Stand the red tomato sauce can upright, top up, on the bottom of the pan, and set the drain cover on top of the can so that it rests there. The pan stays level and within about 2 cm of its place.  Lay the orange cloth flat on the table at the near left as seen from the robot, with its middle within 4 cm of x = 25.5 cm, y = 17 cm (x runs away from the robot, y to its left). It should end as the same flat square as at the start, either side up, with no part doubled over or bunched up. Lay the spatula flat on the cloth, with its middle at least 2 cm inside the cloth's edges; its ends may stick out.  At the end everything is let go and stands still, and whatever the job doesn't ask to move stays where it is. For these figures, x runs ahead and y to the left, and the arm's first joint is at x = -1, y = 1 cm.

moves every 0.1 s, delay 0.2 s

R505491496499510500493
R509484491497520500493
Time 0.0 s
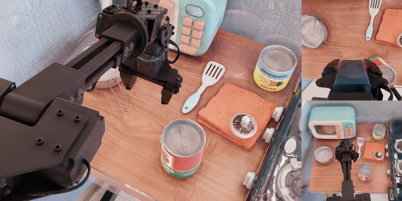C556 R498624339501600510409496542052

R518489473496523501489
R528498457496523502492
R538505447495525501488
R543507445496526500492
R533511457496524501494
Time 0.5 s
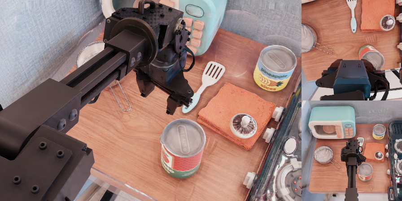C556 R506620327502600505427498568035

R523515468496521503500
R511512483498512502500
R504509491499506502500
R501506496499503502500
R500505498
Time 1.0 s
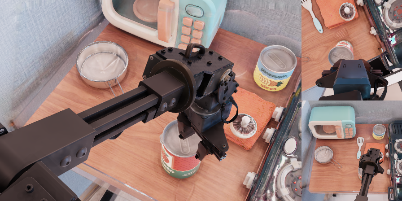C556 R514622314502600501445501584030

R500506498
R500506498
R500504498
R500502499
hold
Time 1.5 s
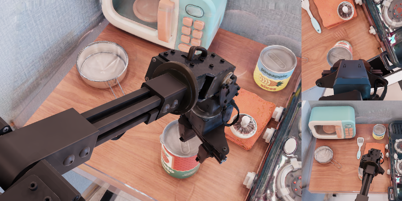C556 R514623314501600500446501584030

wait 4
R500504500
R500509500
R498511500500499500500
R497512501
R498510501
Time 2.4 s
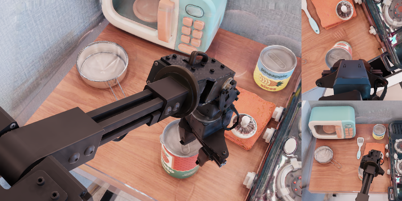C556 R514626314502600500446501584030

R498508500
R498504501
R498502501
R498501501500498500470
R499501501500499500470
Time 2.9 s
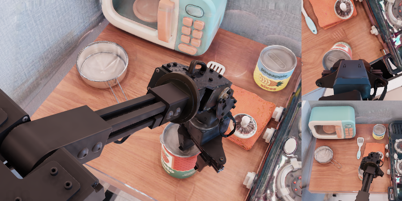C556 R514629313502600500446501584030

R499501500499499500484
R498501500499499500494
R498501500499499500494
R499501500499499500494
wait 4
R502480498500501500494
R502461496501502500494
R498457505502500499494
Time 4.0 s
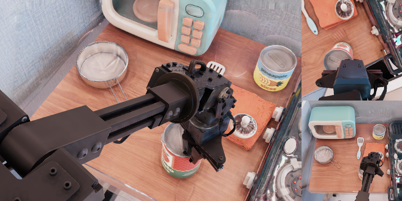C556 R514629313500600498446501584006

R496457517505497497494
R482473533503495498494
R469485547502494499494
R458494556501490500494
R452498559501489500494
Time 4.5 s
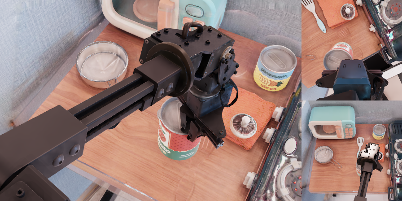C556 R510614321501600500448501585006

R450499559501489500494
R449500559501489501494
R451500557501490500494
R452502555500491500494
R461504542500492500494
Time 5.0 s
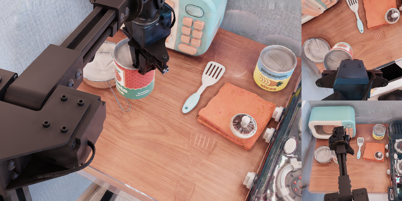C556 R492615349501600500439501579006

R470506530501494500494
R483503514501497500494
R492497506
R496494502
R497493502
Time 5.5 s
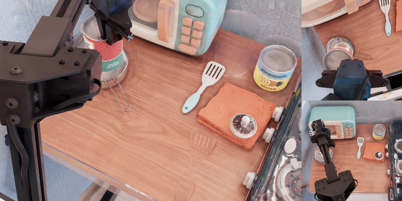C556 R482619361502600498434502575006

R497492502
R497493502
R498494502
R499495501
R499497501
R499498500
hold
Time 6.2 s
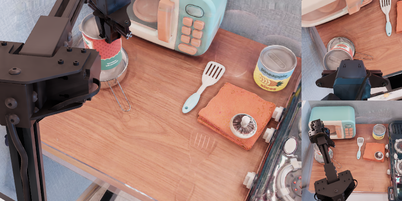C556 R482617362502600500434501575006

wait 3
R498509499
R496519499500499500494
R496523499
R496524498
R498521499
R500519499
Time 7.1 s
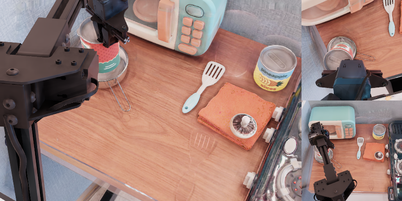C556 R480622362502600502433500574006

R500515499
R500512499
R500508500
R500506500
R500504500499501500520
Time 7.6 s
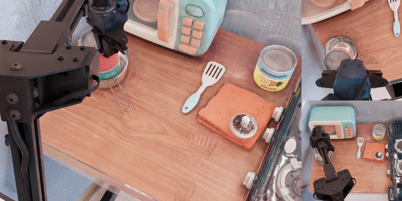C556 R480627362502600501433501574006

R500503500500501500520
R500504500500500500515
R500504500
R500503500
R501502500
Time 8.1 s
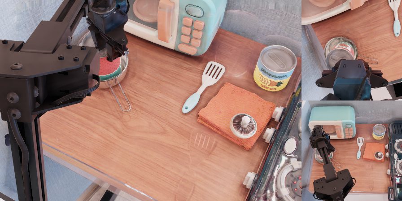C556 R480627362502600501433501574025

hold
hold
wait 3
R505487500
R510474499
R526478491501499500500
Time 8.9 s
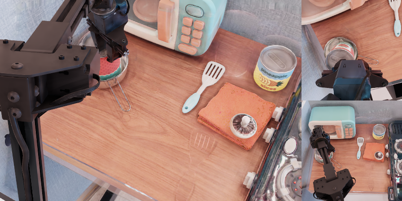C556 R480628362502600500433501574025

R540487485503497500500
R555495477502498500500
R566502473500500500500
R568505471500500500500
R569508471500500500500
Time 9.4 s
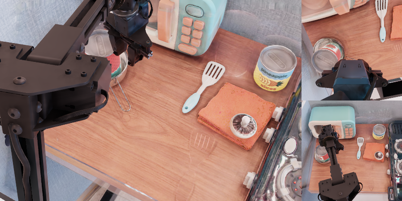C556 R495624354502600499426502567025

R569507471500500500506
R570505471501500499506
R566507471501500500500
R562509471501500502500
R549510478
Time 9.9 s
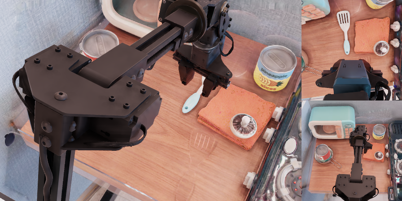C556 R523628341502600499420502560030

R536511483501503500500
R519507490
R509502495
R505498499
R504498499
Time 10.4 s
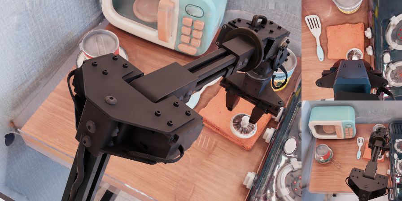C556 R536632334501600499420501560030

R504498499
R504498499
R503498499
R502499499
hold
hold
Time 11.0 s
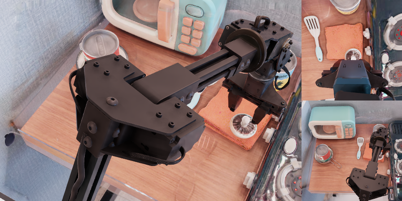C556 R537632334501600500420501560030

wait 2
R500507498
R500513496499501501500
R499516495
R498517495
R498514496
R498511497
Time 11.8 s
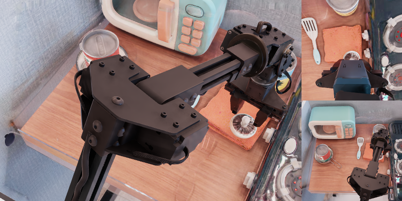C556 R538635333502600501421501561030

R498507498
R498504498
R498503498499500501469
R498503498499500501469
R498503498499500501483
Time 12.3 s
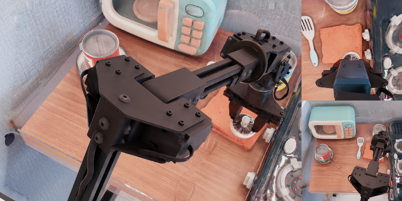C556 R538637333502600501421501561017

R498503498499500501489
R499502499499500500489
R499501499500500500489
hold
hold
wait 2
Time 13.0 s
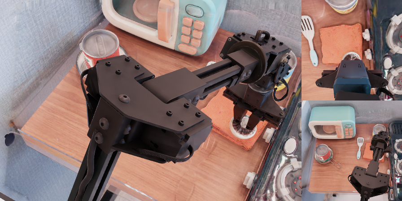C556 R538638333502600501421501561012

R492489499
R486477499
R471470509
R460467520
R450468531
R443470539502496498490
R439473540502496499490
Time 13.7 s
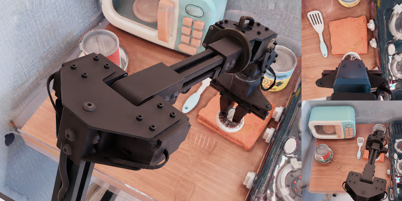C556 R527628335500600500424501565012

R438473539502495499490
R438476537501495499490
R437479536501496500490
R437479536501495499490
R438479535500495498490
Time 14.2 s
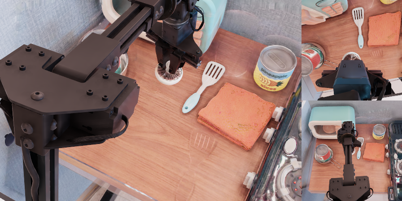C556 R502618352501600500424500565012

R443487531500495498490
R447493527501496499490
R464507516500497499490
R479517508500497499490
R490519502
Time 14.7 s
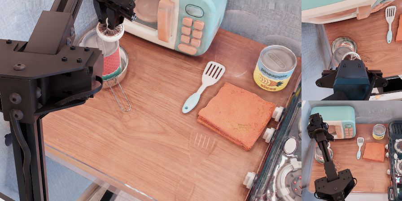C556 R480613366500600500422500563012

R496518501
R497512500
R496507501
R496502502
R497500502
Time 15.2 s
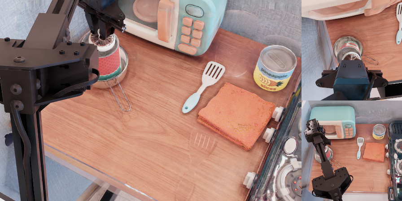C556 R478621366500600500422500562012

R497499502501500499521
R497499502501500499521
R497499501500499499516
R498499501
hold
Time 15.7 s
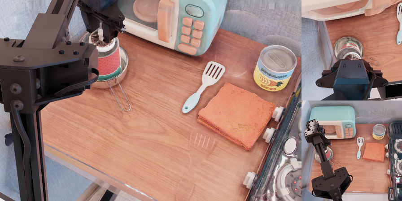C556 R478621367501600500422501562031

hold
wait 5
R500483501
R500466500501500501500
R510466498
R521474495
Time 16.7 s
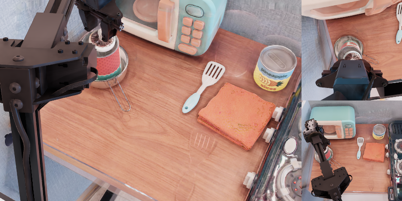C556 R478617367501600498421502562031

R533495489501499500500
R542514485
R551527480501501500500
R555532478501501500500
R555535477500501500500
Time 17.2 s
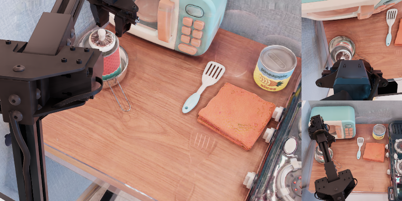C556 R488618362502600500418501557031

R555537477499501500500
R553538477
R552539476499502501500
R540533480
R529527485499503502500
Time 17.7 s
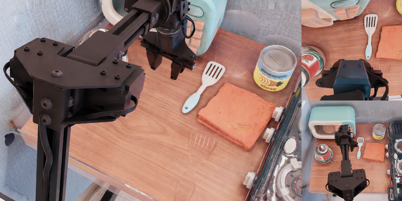C556 R510635353503600502415501553031

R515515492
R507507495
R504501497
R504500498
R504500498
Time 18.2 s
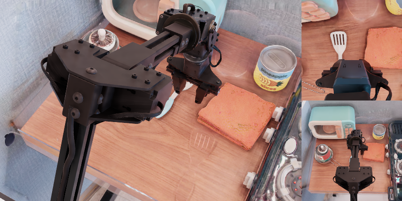C556 R516641349502600500416502555031

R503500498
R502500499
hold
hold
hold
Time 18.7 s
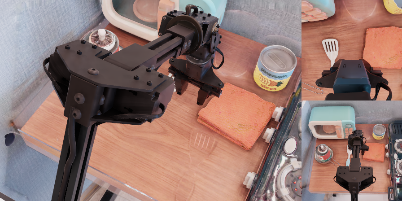C556 R517642349501600500417501555031

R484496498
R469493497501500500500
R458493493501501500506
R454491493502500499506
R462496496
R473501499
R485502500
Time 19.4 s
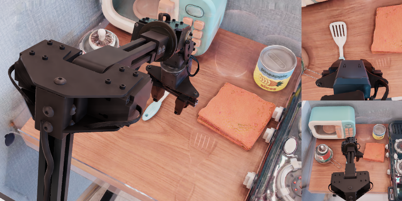C556 R504641344501600500419501558036

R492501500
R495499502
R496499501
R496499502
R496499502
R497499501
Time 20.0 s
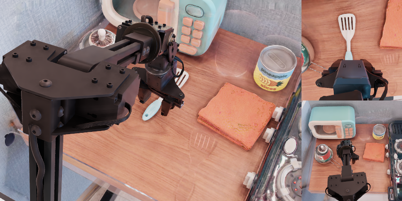C556 R501642344501600501418501558036

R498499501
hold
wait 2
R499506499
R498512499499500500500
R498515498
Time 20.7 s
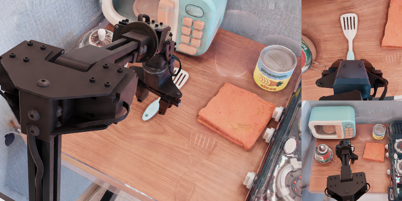C556 R500642345502600502418500557036

R498516498
R499514498
R500511499
R500507499
R500505498
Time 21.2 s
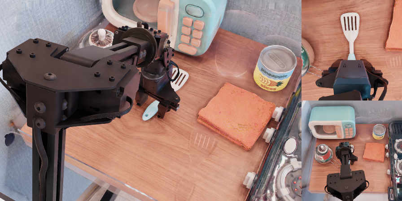C556 R500646345501600502418500557036

R500504499499500500463
R500504499499500500463
R500503498499500501477
R500503499499500501482
R500503499499500500482
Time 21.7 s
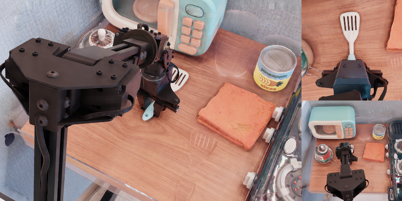C556 R500647345501600502418500558018

R500502499499500500482
R500502499
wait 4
R505486500500502500490
R509472500501503500490
R521470498501484500490
R533470500503464500490
R550480498503456500490
R562490493502455500490
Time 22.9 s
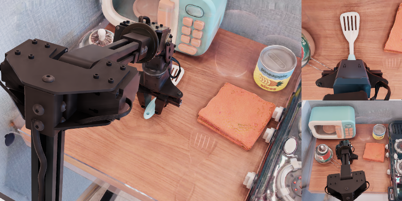C556 R503641345500600499405500531018

R568494491502456500490
R569499489501455501490
R567500489501455501490
R564500488501455500490
R548503489501468500490
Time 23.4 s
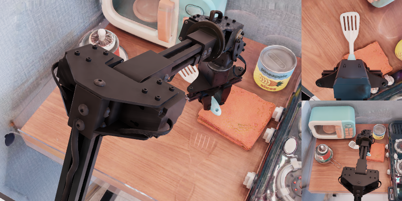C556 R533639344500600500419500442018

R535504490501480500490
R519507492500491500490
R509509495
R505506497
R504503498
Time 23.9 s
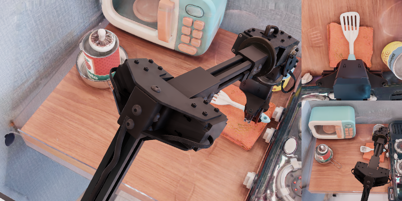C556 R546643342499600499445498416018

R504498499
R505496499
R505496498501501499514
R504497498501501499509
R503497498501501499507
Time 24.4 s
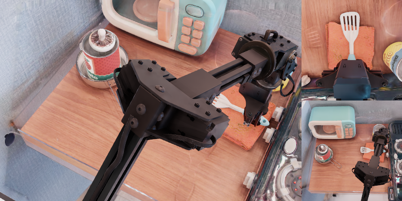C556 R546644342499600499445499416019

R505495499
R504495498
R502497499
R501498499
hold
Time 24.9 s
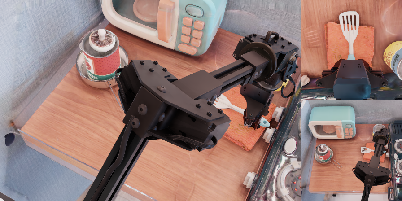C556 R547645341499600499444499417027

hold
hold
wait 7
R501492501
R502484501501499499500
R493485504501511499500
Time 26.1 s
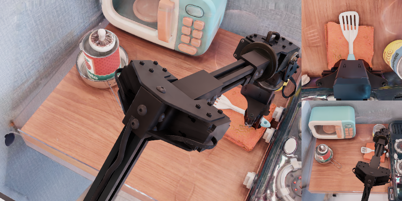C556 R547644341500600500444500417027

R484489505499523501500
R478493506499534501500
R474495506499541500500
R468496508500543500505
R463497510500542500505
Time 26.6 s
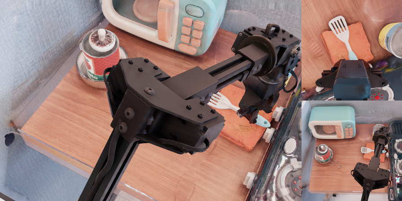C556 R543639339500600500410500456027

R464497509500542500505
R466498509500542500500
R471499508500542499500
R475500508500542499500
R481505506500528500500
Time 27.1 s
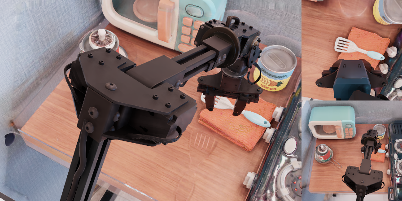C556 R528639341501600500408501539033

R486509504499515501500
R492507502499506501500
R494504502
R495503502
R495502502
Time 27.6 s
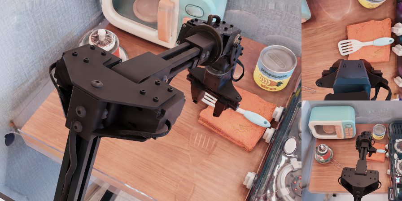C556 R524640342502600501424501565033

R495502503
R495502502
R497501502
R498501501
hold
hold
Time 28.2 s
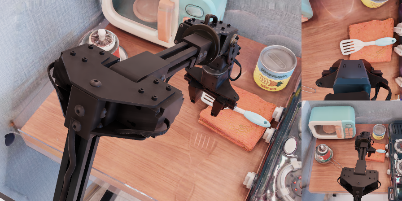C556 R523640343502600501423501564033

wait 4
R504505497
R507510494500499500500
R505513494
R503514494499499500500
R502511497
R502508498
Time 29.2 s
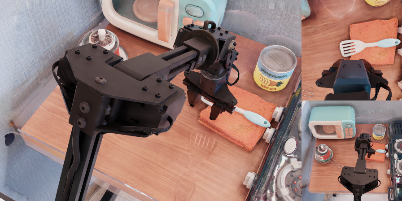C556 R522644343502600501422501563033

R502505498
R502504497
R501504497499499501466
R501503497499499501466
R501503497499499500480
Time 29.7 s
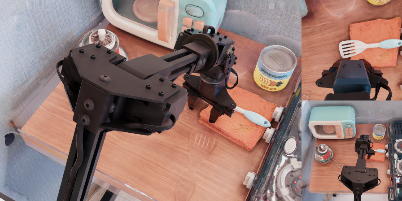C556 R523645343502600501422501563020

R501503497499500500492
R502503497499500501492
R501502498499500500492
R500502498
hold
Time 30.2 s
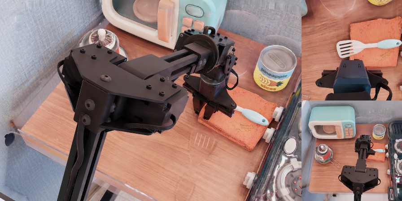C556 R523646343502600501422501562008

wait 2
R491495495500496500492
R482489492501492500492
R471491481501489500492
R468493474502488499492
R463492472502487499492
R461493473501487500492
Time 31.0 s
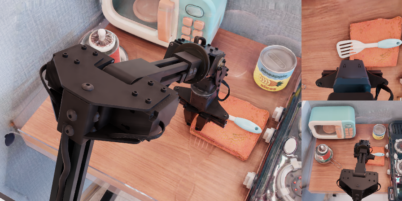C556 R515646334501600501416501554008

R458494476501489500492
R457493481502492499492
R453494489502494499492
R450494496502495499492
R449495507503495499492
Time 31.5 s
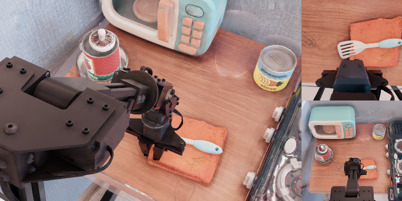C556 R496646322500600499410500543008

R448496514502496498492
R449496519501499499492
R448496521501500500492
R451497523501503500492
R453498523501503499492
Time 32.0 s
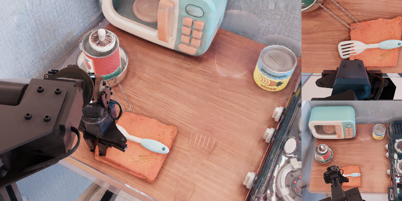C556 R476646326501600500412501547008

R460498521501503500492
R465498518501502500492
R474497513501502500492
R480496510501501500492
R488496506
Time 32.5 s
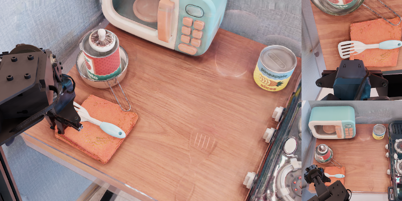C556 R458646337501600500417501556008

R493496504
R496496502
R496496503
R496496503
R496496503
R497496503
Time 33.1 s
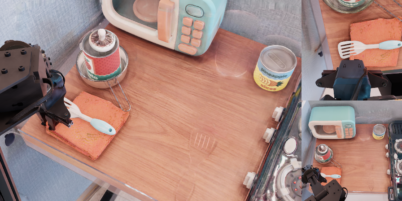C556 R456646338501600500418501557008

R499497502
R500498501
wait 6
R500500500500500500514
R500500500500500500511
R500500500500500500508
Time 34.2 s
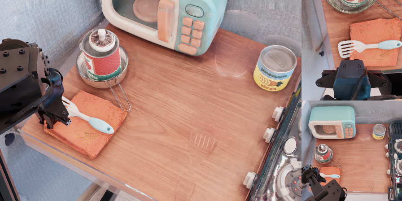C556 R455645338501600500418501557010

hold
hold
hold
R499485500
R498469500501499500500
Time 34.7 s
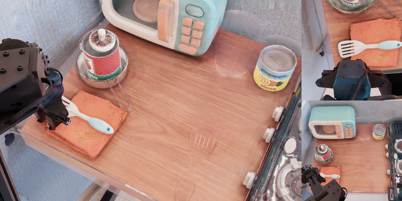C556 R455645338501600500418501557018

R495455497503500501512
R492449492503500501512
R492458490502500501520
R492469492503499501514
R496484495502499501508
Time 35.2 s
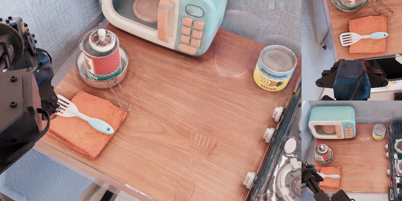C556 R453627335501600499418501557035

R497494499
hold
hold
hold
hold
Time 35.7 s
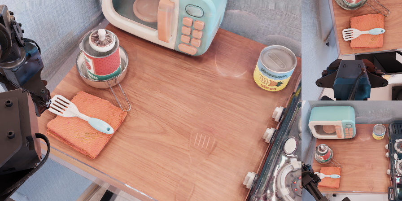C556 R452624333501600501418500557043

hold
hold
hold
hold
hold
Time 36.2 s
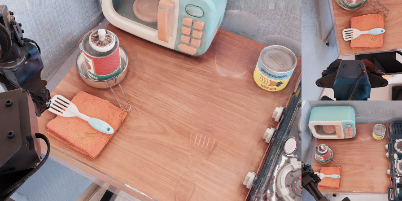C556 R452624333501600501418500557043

hold
hold
hold
hold
hold
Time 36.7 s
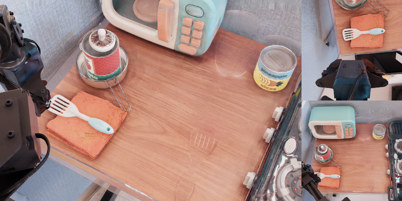C556 R452624333501600501418500557043

done
